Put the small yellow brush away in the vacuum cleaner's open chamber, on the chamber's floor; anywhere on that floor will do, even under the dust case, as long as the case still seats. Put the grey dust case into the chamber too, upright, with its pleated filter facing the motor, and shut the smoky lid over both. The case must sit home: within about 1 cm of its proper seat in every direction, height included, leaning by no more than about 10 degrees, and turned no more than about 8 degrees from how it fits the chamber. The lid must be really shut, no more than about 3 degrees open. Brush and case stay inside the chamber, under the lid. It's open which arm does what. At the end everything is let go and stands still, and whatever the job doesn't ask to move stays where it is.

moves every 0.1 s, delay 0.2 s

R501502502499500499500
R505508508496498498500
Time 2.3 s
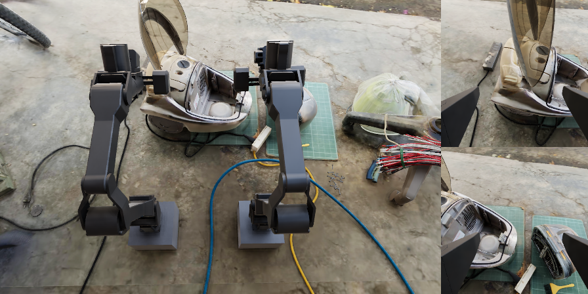C562 R530648393499559580600499503086 L442651392500562579600500500087

R510516515492496496500
R516524521489494495500
R521532525487492495500
R527539527485491495500
R531545527484490497500
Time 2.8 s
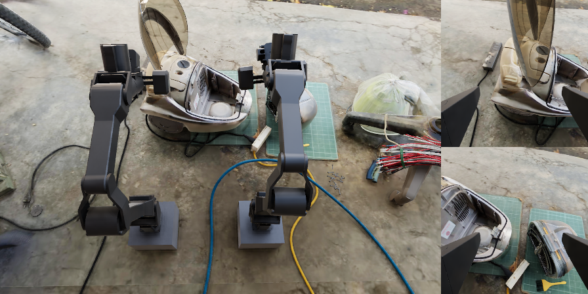C562 R535656400498569572599493509086 L442651392500562579600500500086

R535549524484489499500
R537551521486489501500
R537552516487489503500
R537550511489490505500
R533546507492491505500
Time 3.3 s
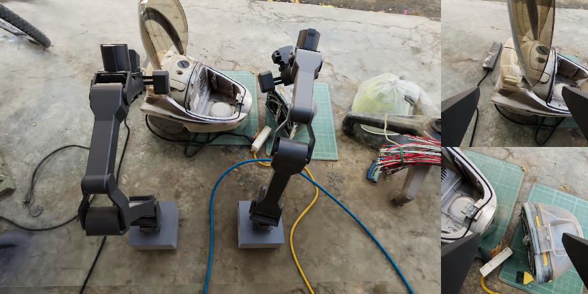C562 R552680412489586550596496528086 L442651392500562579600500500086

R527539503494493505500
R520530501496495504500
R512517500498497503500
R504506500
hold
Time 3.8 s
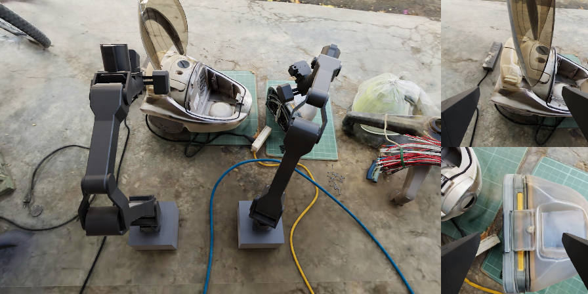C562 R566700414476590537591508540086 L442651392500562579600500500086

hold
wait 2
R499509503
R495526507
R493532507
R495519503
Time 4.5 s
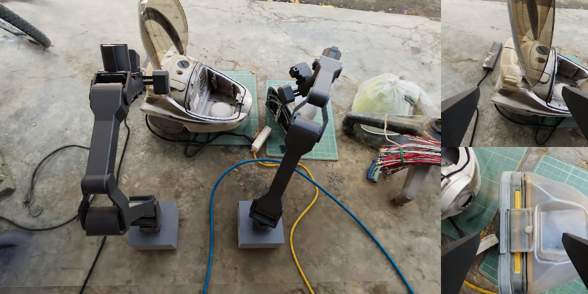C562 R566704415475589537591509541086 L442651392500562579600500500086

R499505500
hold
hold
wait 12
R500500500500500500460
R500499501500500500460
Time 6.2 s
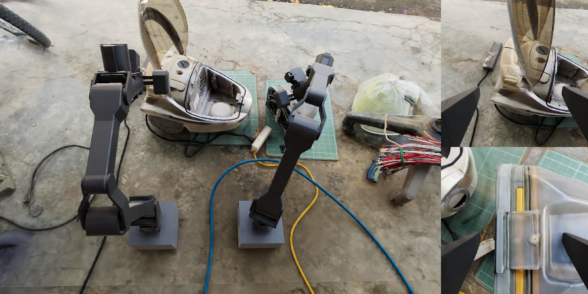C562 R564710416475589537591509541086 L442651392500562579600500500086

R500500500500500500460
R500500501500500500478
R501500501500500500483
R501499501500500500483
R499500500500500500483
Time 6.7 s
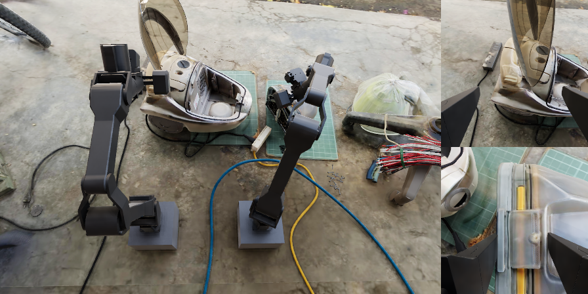C562 R564710416474590536591509541045 L442651392500562579600500500086

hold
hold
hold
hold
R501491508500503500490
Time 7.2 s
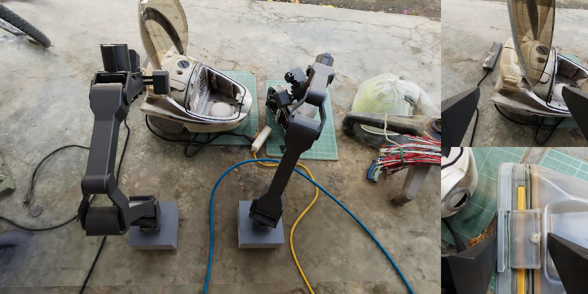C562 R564710416475590536591509541045 L442651392500562579600500500086

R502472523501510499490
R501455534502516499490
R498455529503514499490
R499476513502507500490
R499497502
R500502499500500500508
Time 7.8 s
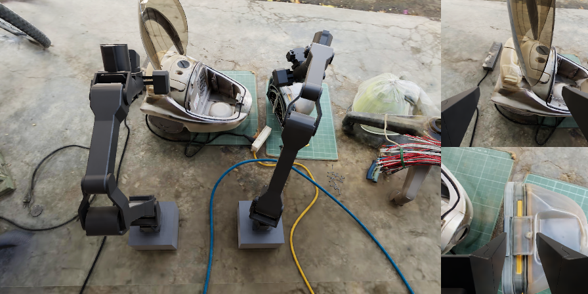C562 R564696427483589543597507524025 L442651392500562579600500500086

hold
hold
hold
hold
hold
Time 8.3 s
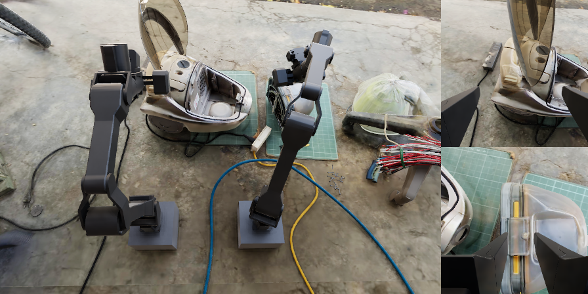C562 R564697427483589542597508523027 L442651392500562579600500500086

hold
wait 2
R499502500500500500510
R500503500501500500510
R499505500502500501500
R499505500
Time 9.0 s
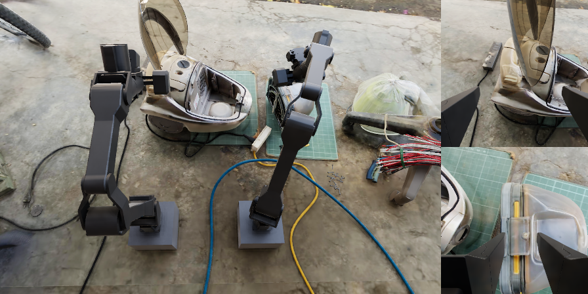C562 R564697427483589543597507523035 L442651392500562579600500500086

R499504500502501501509
R499504500502501501509
R499505500502500501505
R499505500
R499504500502500501509
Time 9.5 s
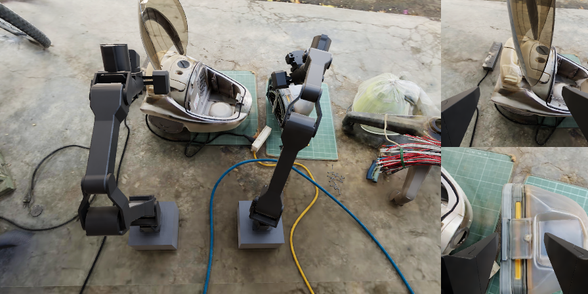C562 R563699427482587546597508524047 L442651392500562579600500500086

R499504500503500501509
R500504501
R499504500502500500500
R499504500502501501509
R498505500502501501509
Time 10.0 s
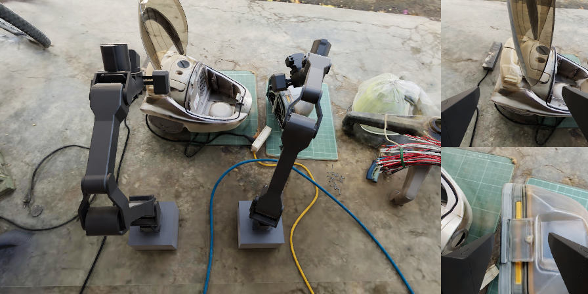C562 R563701427481585549597508524056 L442651392500562579600500500086

R499504500502500501505
R499505500
R499504500501500501500
R500504500
R499505500501500501500
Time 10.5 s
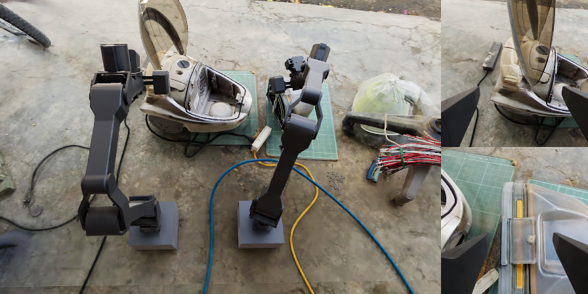C562 R563703427480583551597509524066 L442651392500562579600500500086

R499504500
R500504500
R499504501
R500505500
R500506499
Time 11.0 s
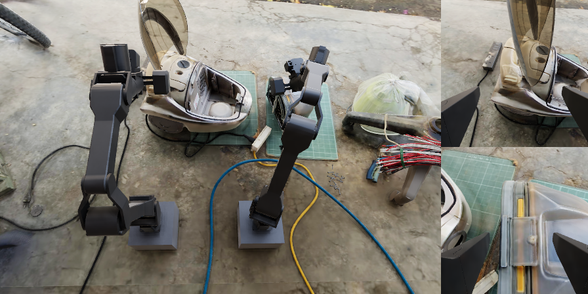C562 R562705427479582552597509524066 L442651392500562579600500500086

R500505500
R499505501
R500505500
R500506500
R500506499
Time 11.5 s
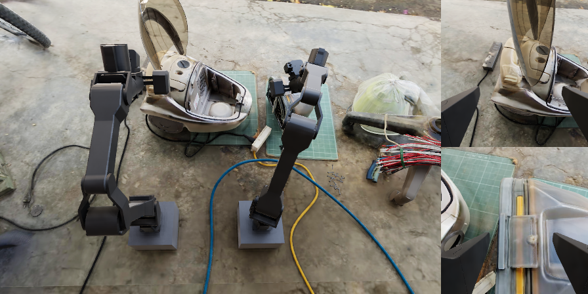C562 R563707427479582553597509524066 L442651392500562579600500500086

R500506499
R500505500
R500505500
R500506500
R499505500
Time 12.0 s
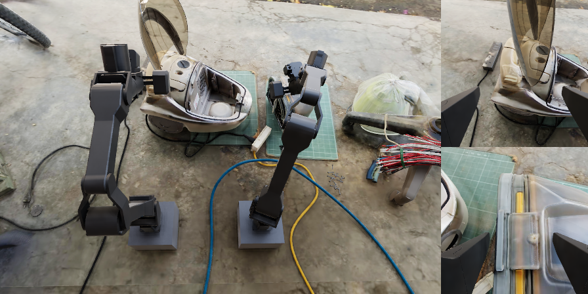C562 R563710427479582552597509524066 L442651392500562579600500500086

R500500500
R500500500
hold
hold
hold
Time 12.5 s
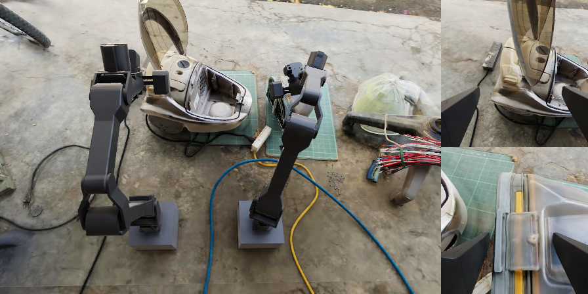C562 R563710427479582553597509524066 L442651392500562579600500500086

R500501500500500500460
R500501500500500500460
R500501500500500500460
R500500500500500500460
R500500500500500500460
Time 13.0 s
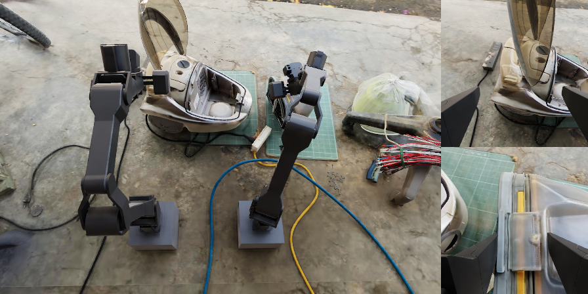C562 R562710427479582553597509524045 L442651392500562579600500500086

R500501500500500500460
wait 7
R500492502501501500490
R501483504501502499490
R502484508501504499490
R502489510502504499490
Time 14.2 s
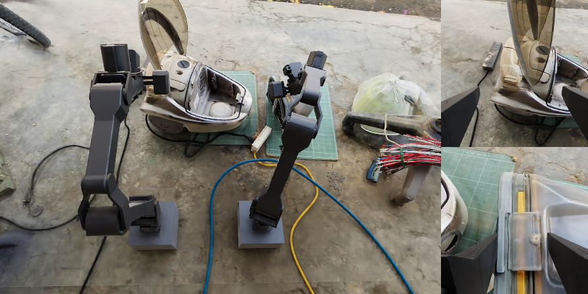C562 R562710427479583552597510523045 L442651392500562579600500500086

R502492511502504499490
R502494510501504500490
R503493509501504500490
R502494508501503499490
R502493507502503499490
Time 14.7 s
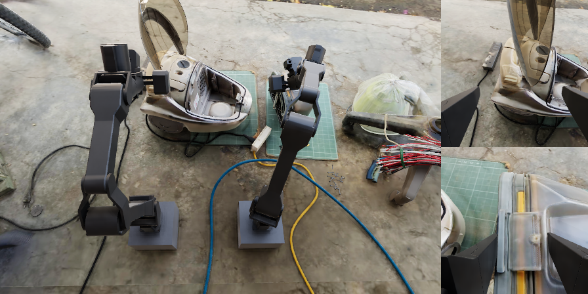C562 R563707431483583554598509516045 L442651392500562579600500500086

R501494506
R501494506502502500490
R501494506
R502494506501502499490
R502493507501502499490
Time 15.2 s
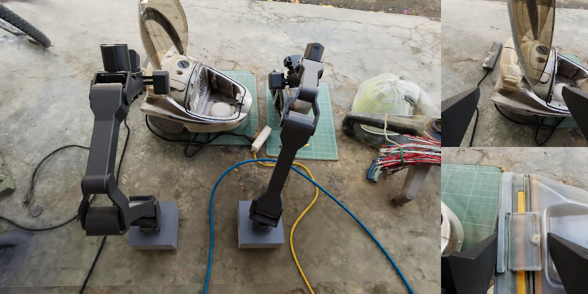C562 R563707434486582555599509512045 L442651392500562579600500500086

R501494506501503499490
R501494506502503499490
R502494506
R501494506501502500490
R501494506
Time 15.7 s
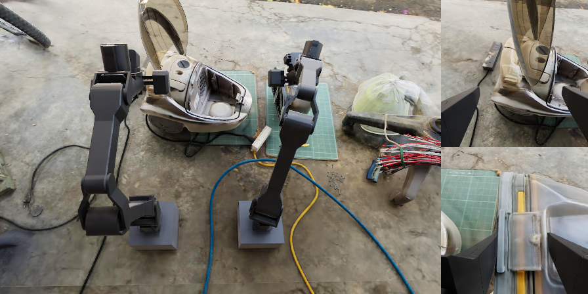C562 R564706436489583555599509508045 L442651392500562579600500500086

R501493506502502499490
R501494505
R501495503
R501494501
R501494501
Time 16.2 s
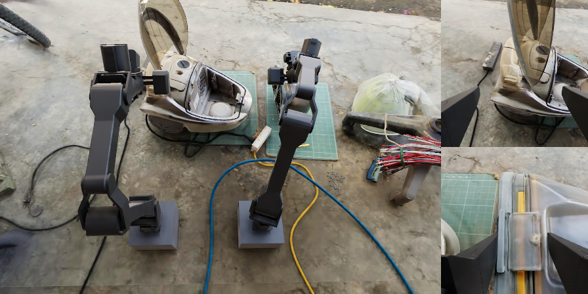C562 R564706438490582556600508505045 L442651392500562579600500500086

R501495501
R501495501
R500496501
R500498501
hold
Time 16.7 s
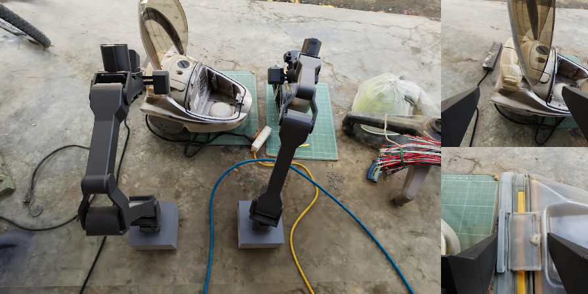C562 R564705438490582556600508505045 L442651392500562579600500500086

hold
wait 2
R500505500
R501513501499500500490
R500516501
R499511501
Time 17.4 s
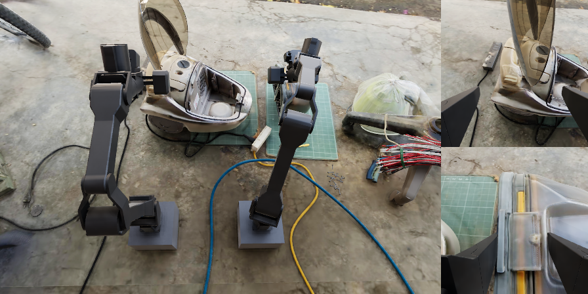C562 R564706439491582557600508505045 L442651392500562579600500500086

R500504500
hold
hold
hold
R500500500499500500540
R500500500499500500540
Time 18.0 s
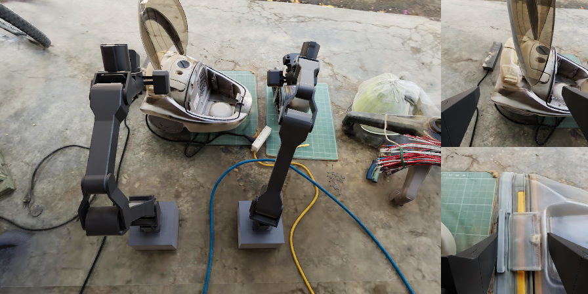C562 R564709439490582556600508505045 L442651392500562579600500500086

R501500500500500499539
R499504499499500500518
R500504499
hold
hold
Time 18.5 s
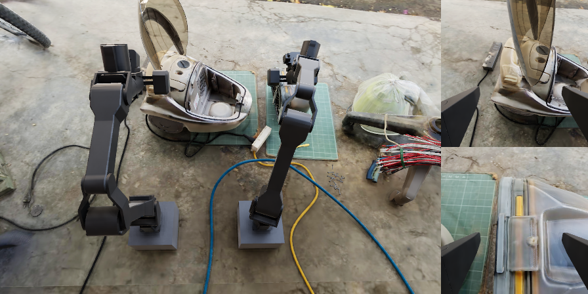C562 R564708439491582556600507505086 L442651392500562579600500500086

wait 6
R500491496
R501476490500500502500
R501472488
R501483494
R500496498
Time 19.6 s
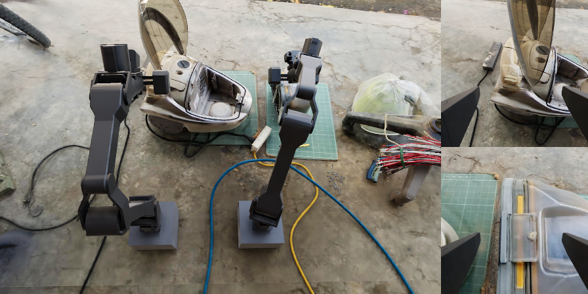C562 R565703437490582556599509505086 L442651392500562579600500500086

hold
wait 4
R503503496499503502500
R512508485496510506500
R523515469492520512500
R531520456488530516500
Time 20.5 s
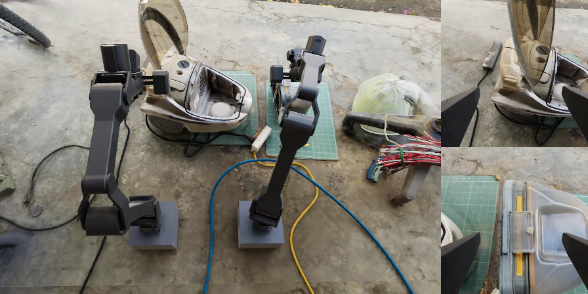C562 R566702434490583555599511503086 L442651392500562579600500500086

R532524446486535519500
R529525441486538520500
R524523440487537519500
R518520445489534516500
R512515456491527513500
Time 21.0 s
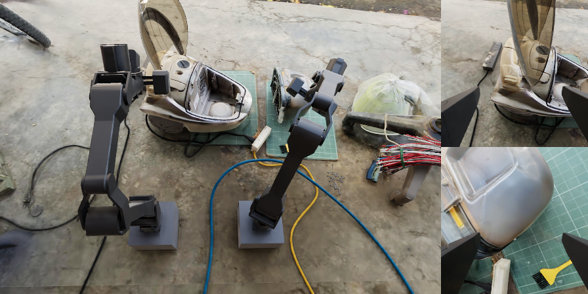C562 R580712411492591541579531447086 L442651392500562579600500500086

R505509473494517508500
R502503490498507503500
hold
hold
hold
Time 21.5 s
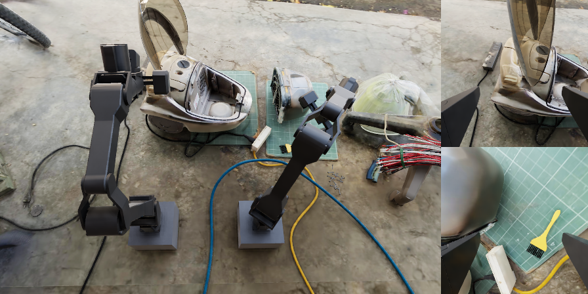C562 R585717396491594534552534421086 L442651392500562579600500500086

hold
R500507499497502500500
R498527496491509501500
R496551492485516502500
R493566486480522501500
R492567481479522498500
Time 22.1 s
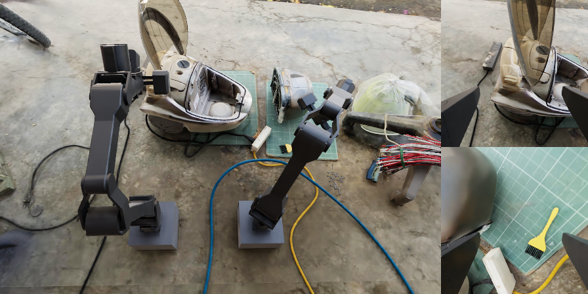C562 R584723395492596528546528416086 L442651392500562579600500500086

R492556481482519497500
R495536486489513497500
R497515494495505499500
R499503499
hold
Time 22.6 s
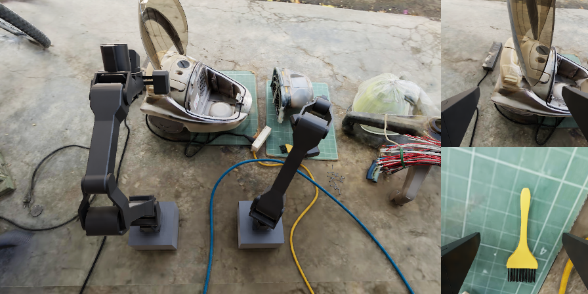C562 R581749387500600501518501402086 L442651392500562579600500500086

hold
hold
R500502500500501499460
R500504499500501500460
R500505499500500500460
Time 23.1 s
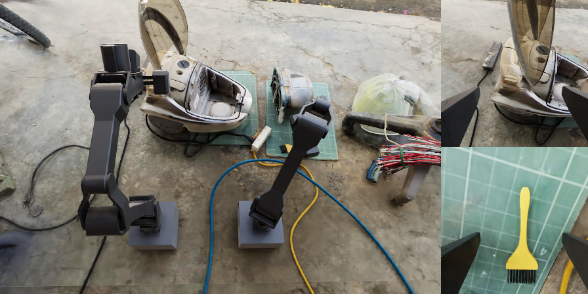C562 R581749387500600501518501402078 L442651392500562579600500500086

R500505499500500500479
R500505499
R500505498
R500505498
R500504500
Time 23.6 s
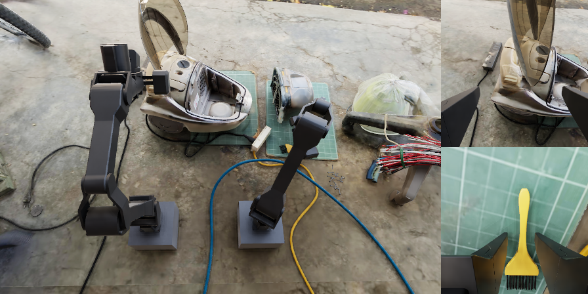C562 R581751387501600501517501402028 L442651392500562579600500500086

R500505500
R500500500
R500500500
R500501499
hold
R500502499500500500490
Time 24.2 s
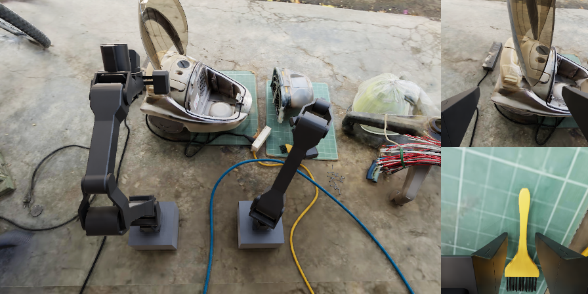C562 R581752387501600501518501402028 L442651392500562579600500500086

R500503499500500500490
R499503500500500500478
R500502500500500500484
R499499500500500500492
R499497502501500500495
R498499500501500501495
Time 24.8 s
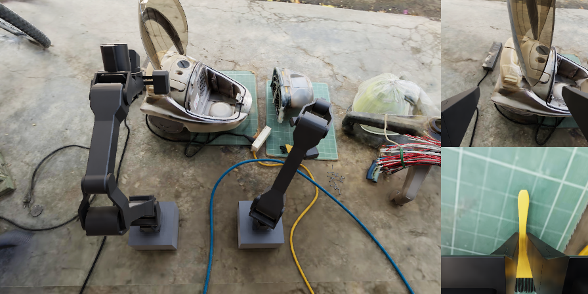C562 R581752386501600500518500402005 L442651392500562579600500500086

R499499500501500501495
hold
hold
hold
hold
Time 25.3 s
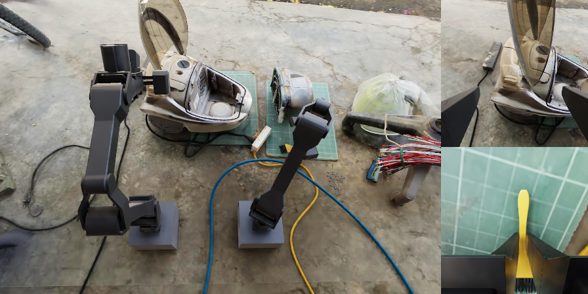C562 R581751386500600501518501402005 L442651392500562579600500500086

R499492499
R498484499
R499488499
R500496499
hold
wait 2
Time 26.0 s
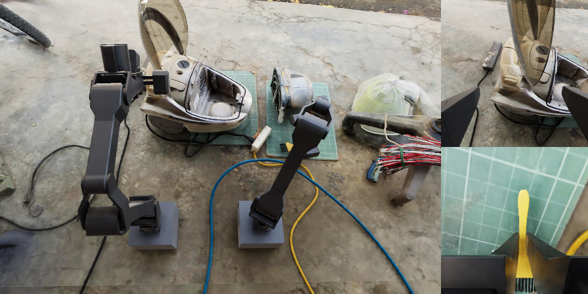C562 R580747386500600501518501402005 L442651392500562579600500500086

hold
R497497500499498500495
R488489499498490500495
R478478497497479500495
R469470494495471500495
R464467490494467501495
R464467487494466501495
R468470486495468501495
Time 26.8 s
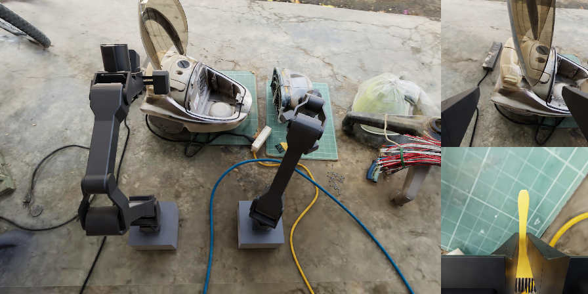C562 R571738385500600497547497412005 L442651392500562579600500500086

R475475488496474501495
R485484491497484501495
R494494496498493501495
hold
hold
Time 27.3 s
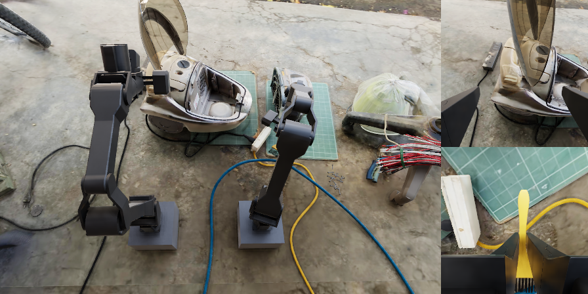C562 R559726379501599489580493440005 L442651392500562579600500500086

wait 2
R497498506502498500495
R489494523506490502495
R478486545511480504495
R465477565517471505495
R450470574520464506495
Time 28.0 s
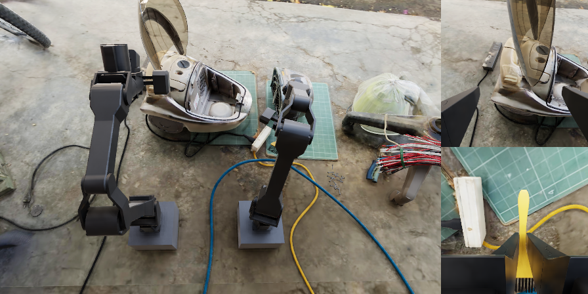C562 R556724385500600494585497447005 L442651392500562579600500500086

R435463576523459506495
R424457571524456506495
R418454561525457505495
R417454549524459504495
R425458534521465503495
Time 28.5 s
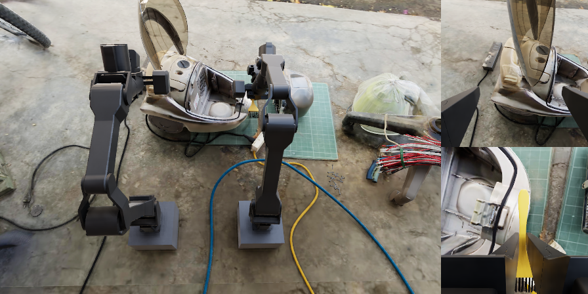C562 R526708419482595525598515514005 L442651392500562579600500500086

R441466522517473502495
R464480511510484501495
R486492504504494501495
R498498500
hold
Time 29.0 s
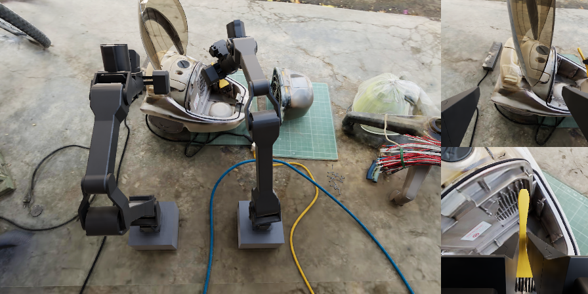C562 R496692432462584538579509560005 L442651392500562579600500500086

hold
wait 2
R501513504499500498495
R502544513498500492495
R503580518497499485495
R505600516496498482495
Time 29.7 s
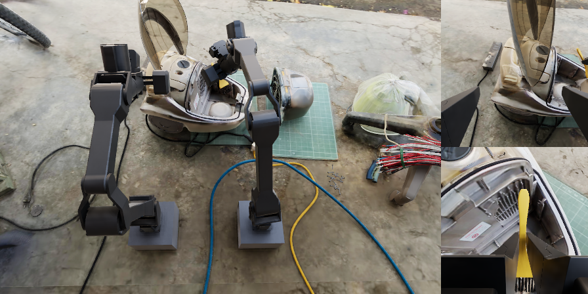C562 R497696433463585537579508560005 L442651392500562579600500500086

R506594509497498483495
R504565503498498488495
R502528501499499495495
R500504501
R499498502
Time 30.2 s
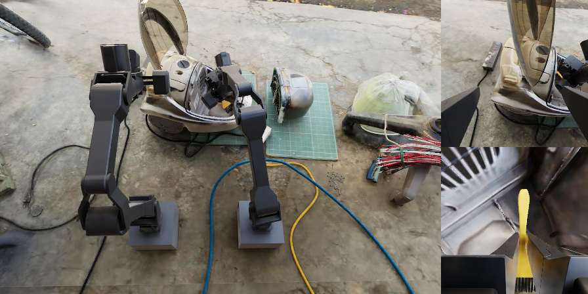C562 R499735437484594532577492563005 L442651392500562579600500500086

R499499500
hold
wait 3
R500499500500500500515
R500501500500500500515
R500500501500500500513
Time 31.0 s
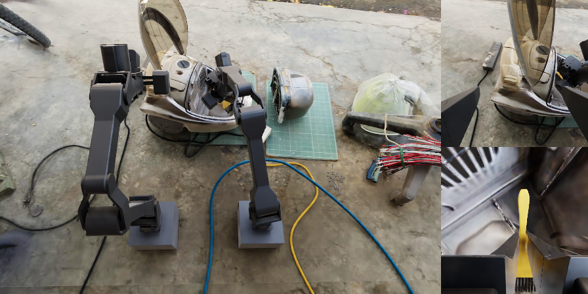C562 R499735438484593532577492563006 L442651392500562579600500500086

hold
hold
hold
hold
R500485498501500502500
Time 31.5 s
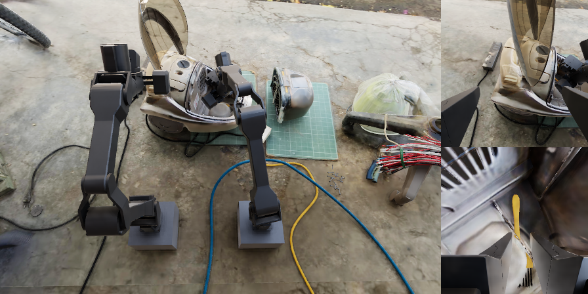C562 R499735438484593532577491563019 L442651392500562579600500500086

R499470497501501504500
R497453495502501507520
R496444493503501509520
R497441490503501510539
R498442488503501509528
R498444485502501509527
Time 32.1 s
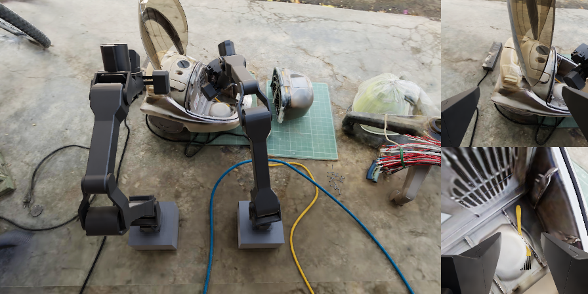C562 R498716436475590535579497562046 L442651392500562579600500500086

R498445482502501509507
R498452484502500508512
R499460486502500506506
R500478493501500503500
R500492497
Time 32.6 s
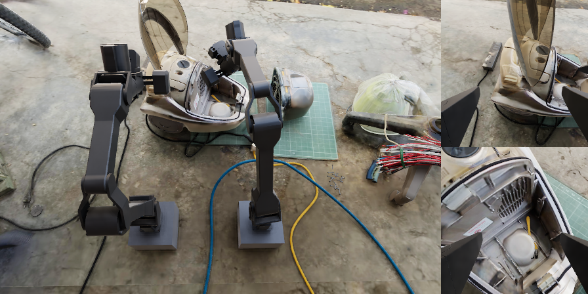C562 R497689429463584539579507561084 L442651392500562579600500500086

hold
hold
hold
hold
R514503506500504501500
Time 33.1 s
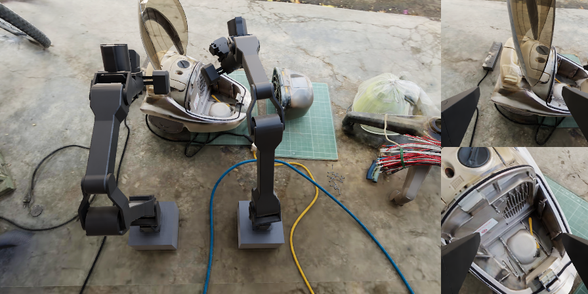C562 R497685428462583539579508561086 L442651392500562579600500500086

R551512518500514501500
R597522527500526501500
R630530524500534501500
R640532512501535501500
R623527498501531501500
R580517493501520501500
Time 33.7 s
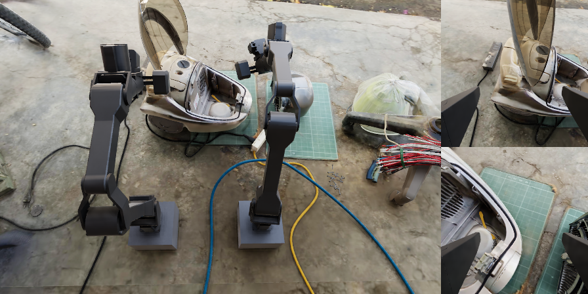C562 R537695437477583551596509528086 L442651392500562579600500500086

R532508496500508500500
R504501500
R498500501
hold
hold
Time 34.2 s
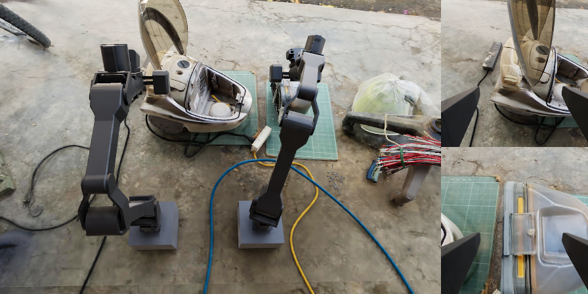C562 R564701436490582556599509505086 L442651392500562579600500500086

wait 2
R500509503
R500527509
R500533509
R499521505
R500504501
hold
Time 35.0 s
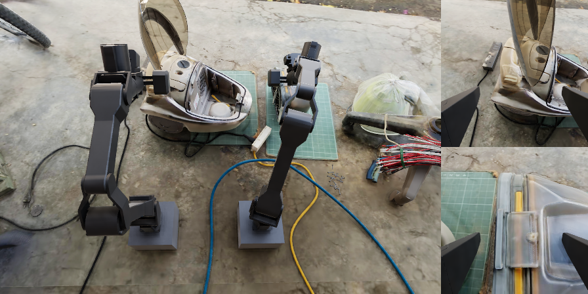C562 R565710438490582556599509505086 L442651392500562579600500500086

hold
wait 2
R499501500500500501460
R499501500500500501460
R500501500500500500460
R501500500500500500460
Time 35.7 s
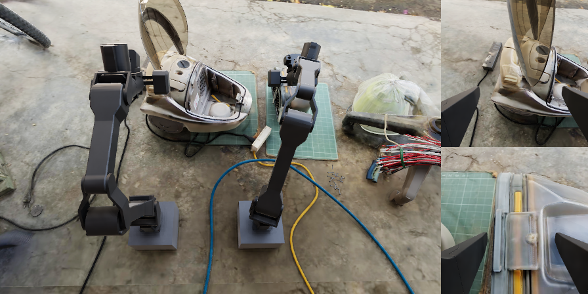C562 R565710439490582556599509505060 L442651392500562579600500500086

R501500500500500500460
R500500500500500500460
R500499501500500500460
hold
hold
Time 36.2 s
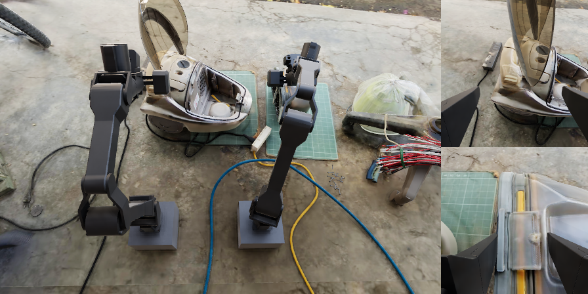C562 R564710439489582556599510505045 L442651392500562579600500500086

hold
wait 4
R493487501501501500490
R473455505502504499490
R447417503503508499490
R429385494506510500490
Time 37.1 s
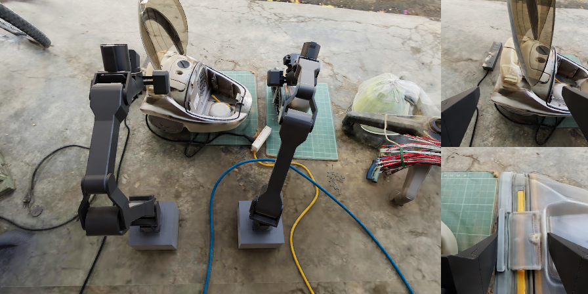C562 R563708438490583555599510503045 L442651392500562579600500500086

R427379478508510502490
R440399466508509502490
R462435471506506502490
R484472487503503501490
R497493497
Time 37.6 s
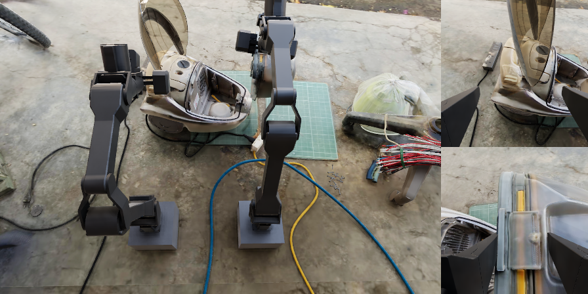C562 R532659431498577563599512489045 L442651392500562579600500500086

hold
R499496499
R499497499
R499496499
R499497499
R500498500
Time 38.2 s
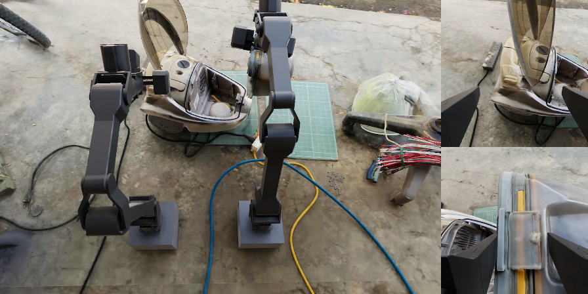C562 R530656429499577564598512487045 L442651392500562579600500500086

hold
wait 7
R490502502
R466509505498502501490
R436515507496505502490
R414518504497508502490
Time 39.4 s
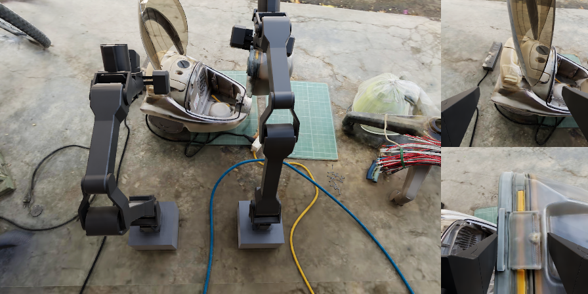C562 R527656429500576564598512487045 L442651392500562579600500500086

R409518496499508501490
R420515491501506501490
R448510491501504501490
R480504496
R498501500
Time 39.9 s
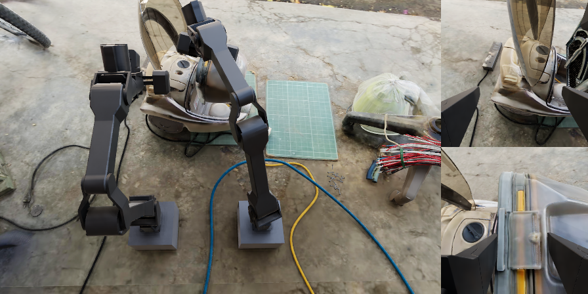C562 R487664428504578562596514477045 L442651392500562579600500500086

R502499500
hold
hold
hold
hold
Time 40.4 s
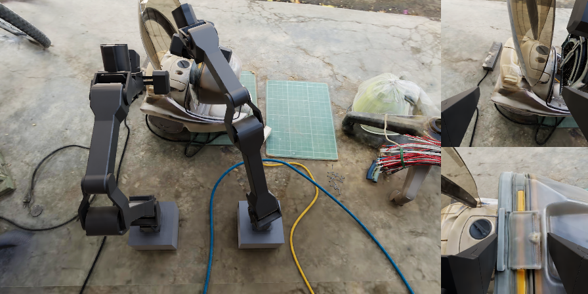C562 R485664427505578563596514475045 L442651392500562579600500500086

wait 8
R498517506499500500490
R496556515495500499490
R496586517493500498490
R498579511493500499490
R500539503496500500490
R500505501
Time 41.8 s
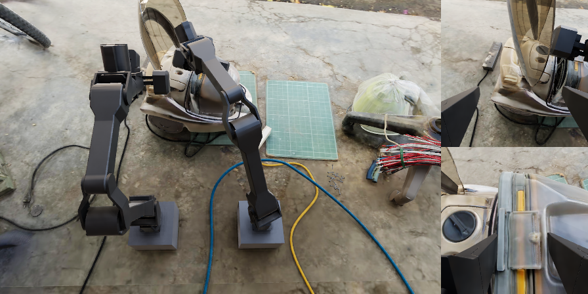C562 R484688431507582557596510474045 L442651392500562579600500500086

R500496500
hold
hold
R500508501
R499523501
R499527500
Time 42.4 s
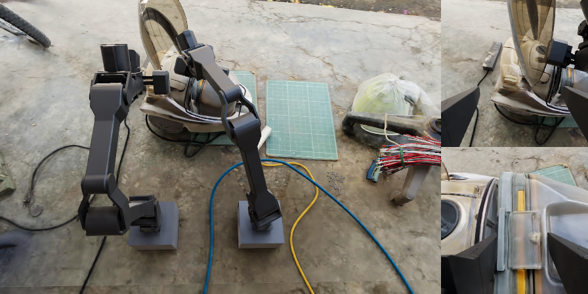C562 R484693432506583556596510474045 L442651392500562579600500500086

R500517500
R499505500
hold
hold
hold
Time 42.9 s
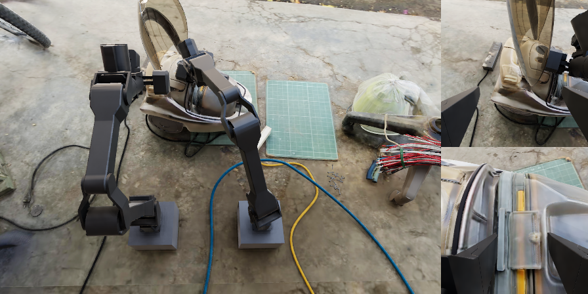C562 R484700432507583556596510474045 L442651392500562579600500500086

hold
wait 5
R503500499500500500514
R505500499500500500514
R504500499500500499513
R501501499
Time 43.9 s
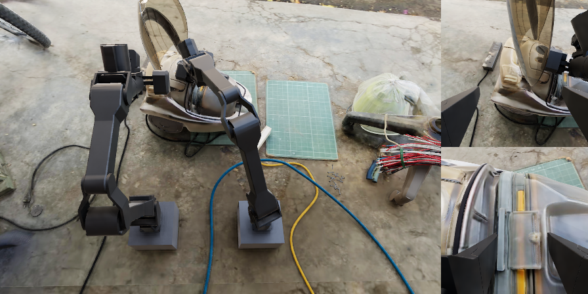C562 R484700432507582556596510474052 L442651392500562579600500500086

R500504498
R500505499
R501504499
R500503499
R500491496
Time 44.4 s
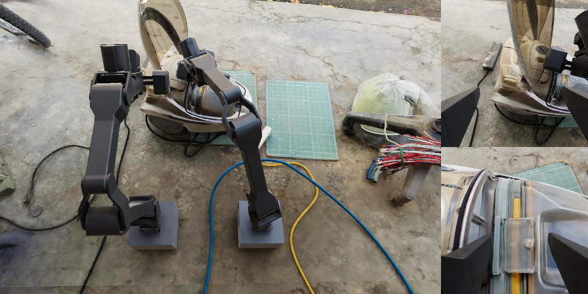C562 R485699432507582557596510474056 L442651392500562579600500500086

R500476494
R504462486500500501509
R509455479501500501509
R512456473500500500516
R514459470500500500511
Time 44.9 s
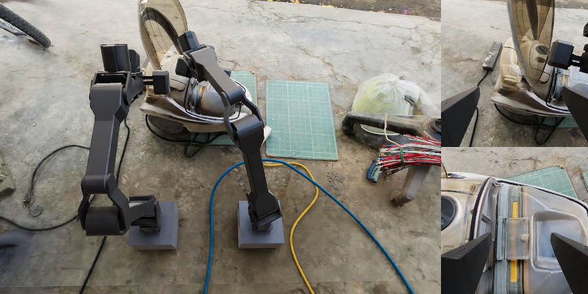C562 R486688428507582557596510475064 L442651392500562579600500500086

R512466474500500500513
R510472479500500500506
R506486489
R502496496
hold
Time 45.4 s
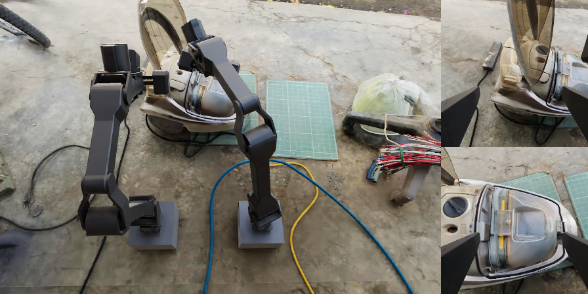C562 R492671417507582557596510475087 L442651392500562579600500500086

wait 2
R506500501
R522498504
R543494507501501500500
R562490507502501499500
R576488504503501498500
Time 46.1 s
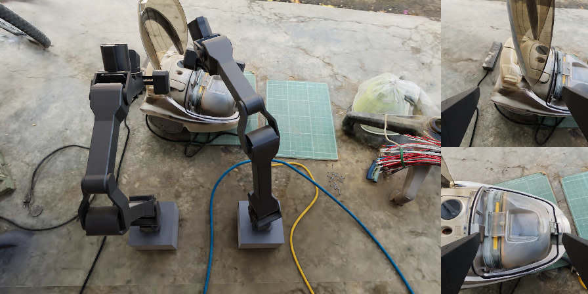C562 R498670417507582557596510474086 L442651392500562579600500500086

R586487498504502497500
R589487490505502496500
R588486483506501495500
R583486477506501493500
R572487473506501493500
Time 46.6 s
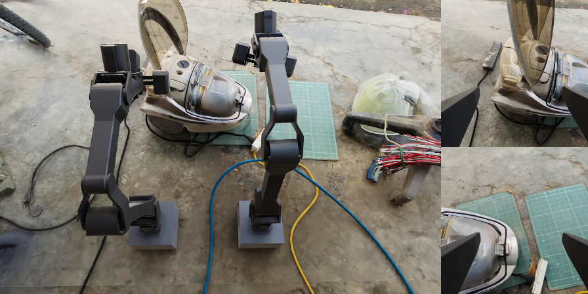C562 R538664417512578562596508471086 L442651392500562579600500500086

R558489473505501493500
R543493477503501494500
R525495486502501496500
R510498494
R501499499
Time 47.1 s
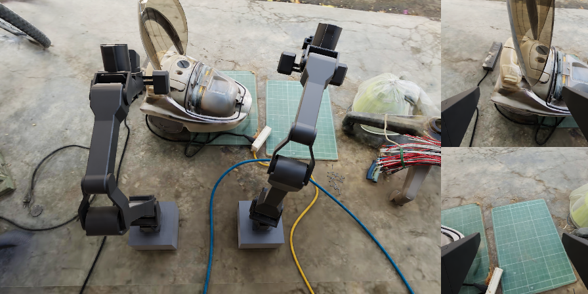C562 R569658406521571567595500470086 L442651392500562579600500500086

hold
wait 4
L500497505502501499500
L501487518506502498500
L502474535512504497500
L503463547518506496500
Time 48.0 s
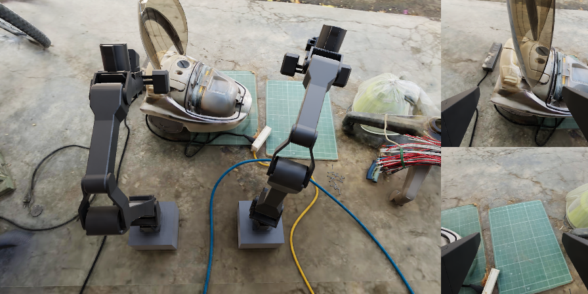C562 R570658405522570568595499470086 L441650393501561580600499499086

L501457554521507497500
L500455554523508498500
L499456549522508499500
L497462540520507500500
L497469529516506501500
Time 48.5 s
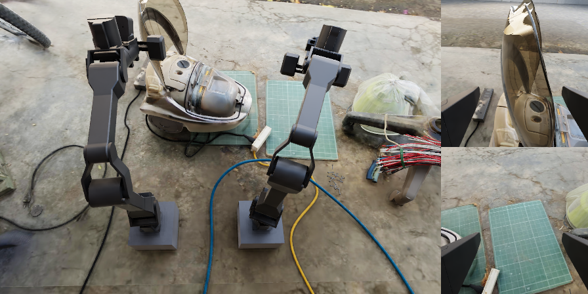C562 R570658405522570568595499470086 L441632418513532594599496488086

L498482517510504501500
L499492507504502501500
L501499502
hold
hold
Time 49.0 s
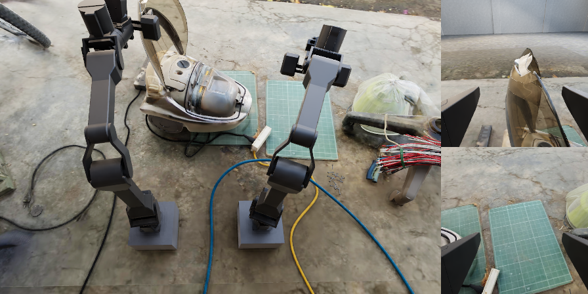C562 R570658405522570568595499470086 L440622429520514597598500480086

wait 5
L506501499500501502500
L523505499501502507500
L546510495502504515500
L562515490503506521500
L570516483504508525500
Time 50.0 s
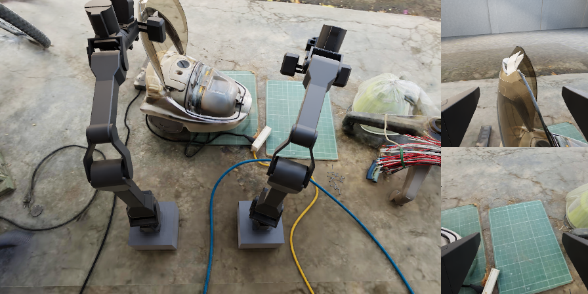C562 R570658405522570568595499470086 L447623428521515597597507477086

L570518478505509526500
L564519476504508524500
L549517478503506519500
L529511485502504512500
L511505493501501505500
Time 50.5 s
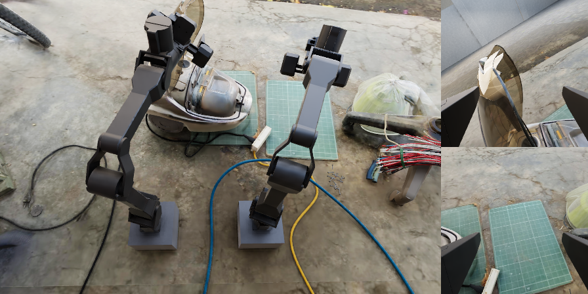C562 R570658405522570568595499470086 L480630419529517594581548467087

L502500498
hold
hold
hold
L507507501501501503500
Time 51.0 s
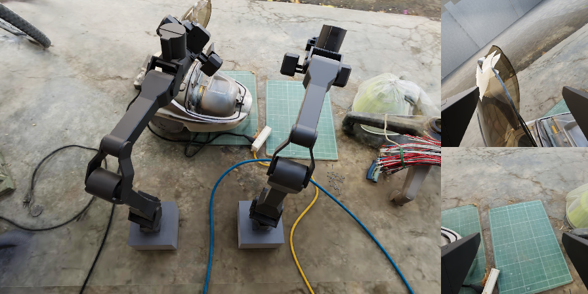C562 R570658405522570568595499470086 L485632416529518594576554465087

L525525502503504511500
L547549500504506521500
L561566494506508528500
L561570485507509529500
L550560479507508525500
L531539483505505516500
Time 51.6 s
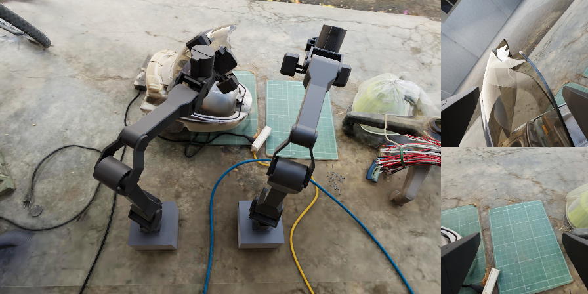C562 R570658405522570568595499470086 L507656414534522591548579463087

L512516492503502506500
L501502499
hold
hold
hold
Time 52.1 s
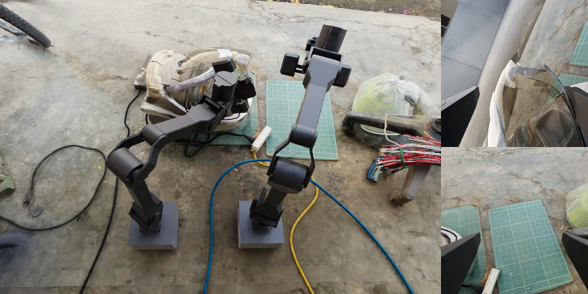C562 R570658405522570568595499470086 L515666409536522591535587465087

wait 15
L502505501500500502500
L506518503501502506500
L510535505503503511500
L512552505505505515500
L512561503506506518500
L509563499506506519500
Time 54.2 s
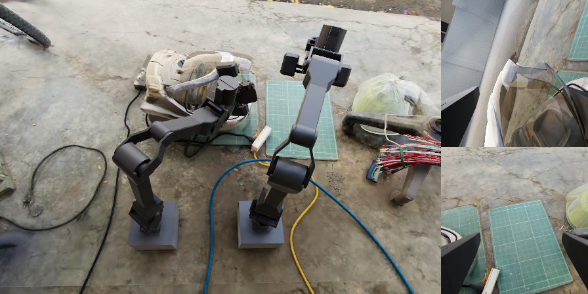C562 R570658405522570568595499470086 L517675411536523590525591467087

L506561495506506519500
L503553493506505517500
L500542492505504514500
L500526494503503508500
L500511497501502503500
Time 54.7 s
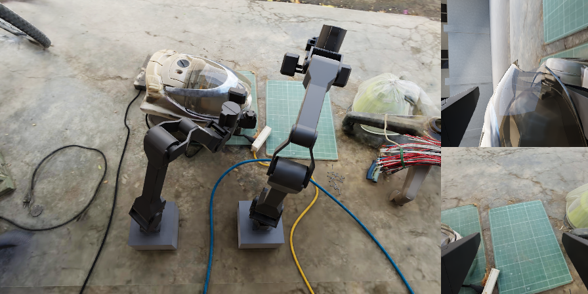C562 R570658405522570568595499470086 L520703410538525589493597476087

L501503498
L501502499
L500502499
hold
hold
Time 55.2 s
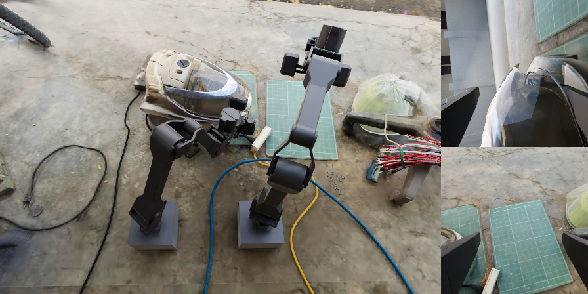C562 R570658405522570568595499470086 L519708409539525589488597478087

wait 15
L499502493
L496508478500502502500
L490513461501504504500
L484514452501504504500
L482512455501504504500
L487507470501503502500
L494503487
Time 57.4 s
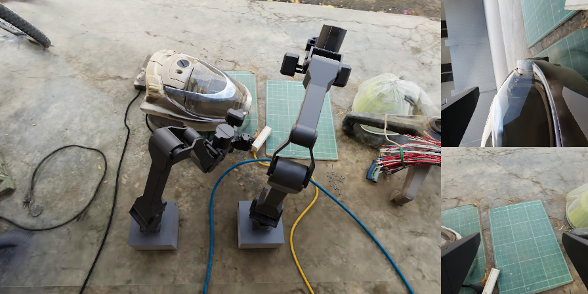C562 R570658405522570568595499470086 L516712393543526587483596480087

L498500498
hold
hold
hold
hold
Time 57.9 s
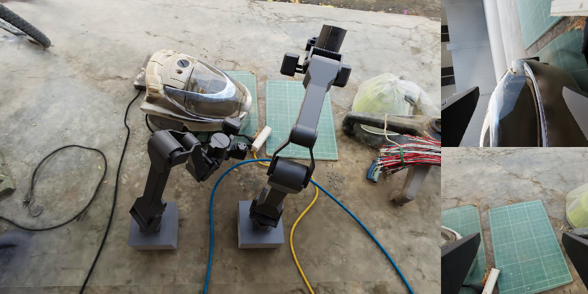C562 R570658405522570568595499470086 L514713388544525586481596481087

hold
hold
hold
hold
hold
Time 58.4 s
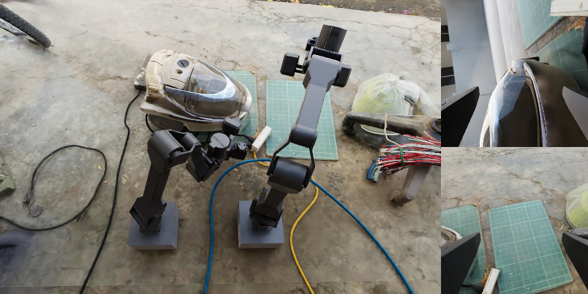C562 R570658405522570568595499470086 L513713387544526586481596481087

hold
hold
hold
hold
hold
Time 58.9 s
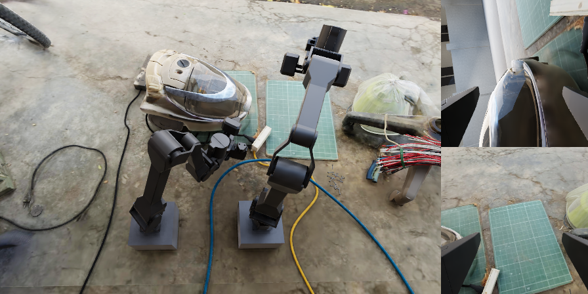C562 R570658405522570568595499470086 L513713387544526586481596481087

done
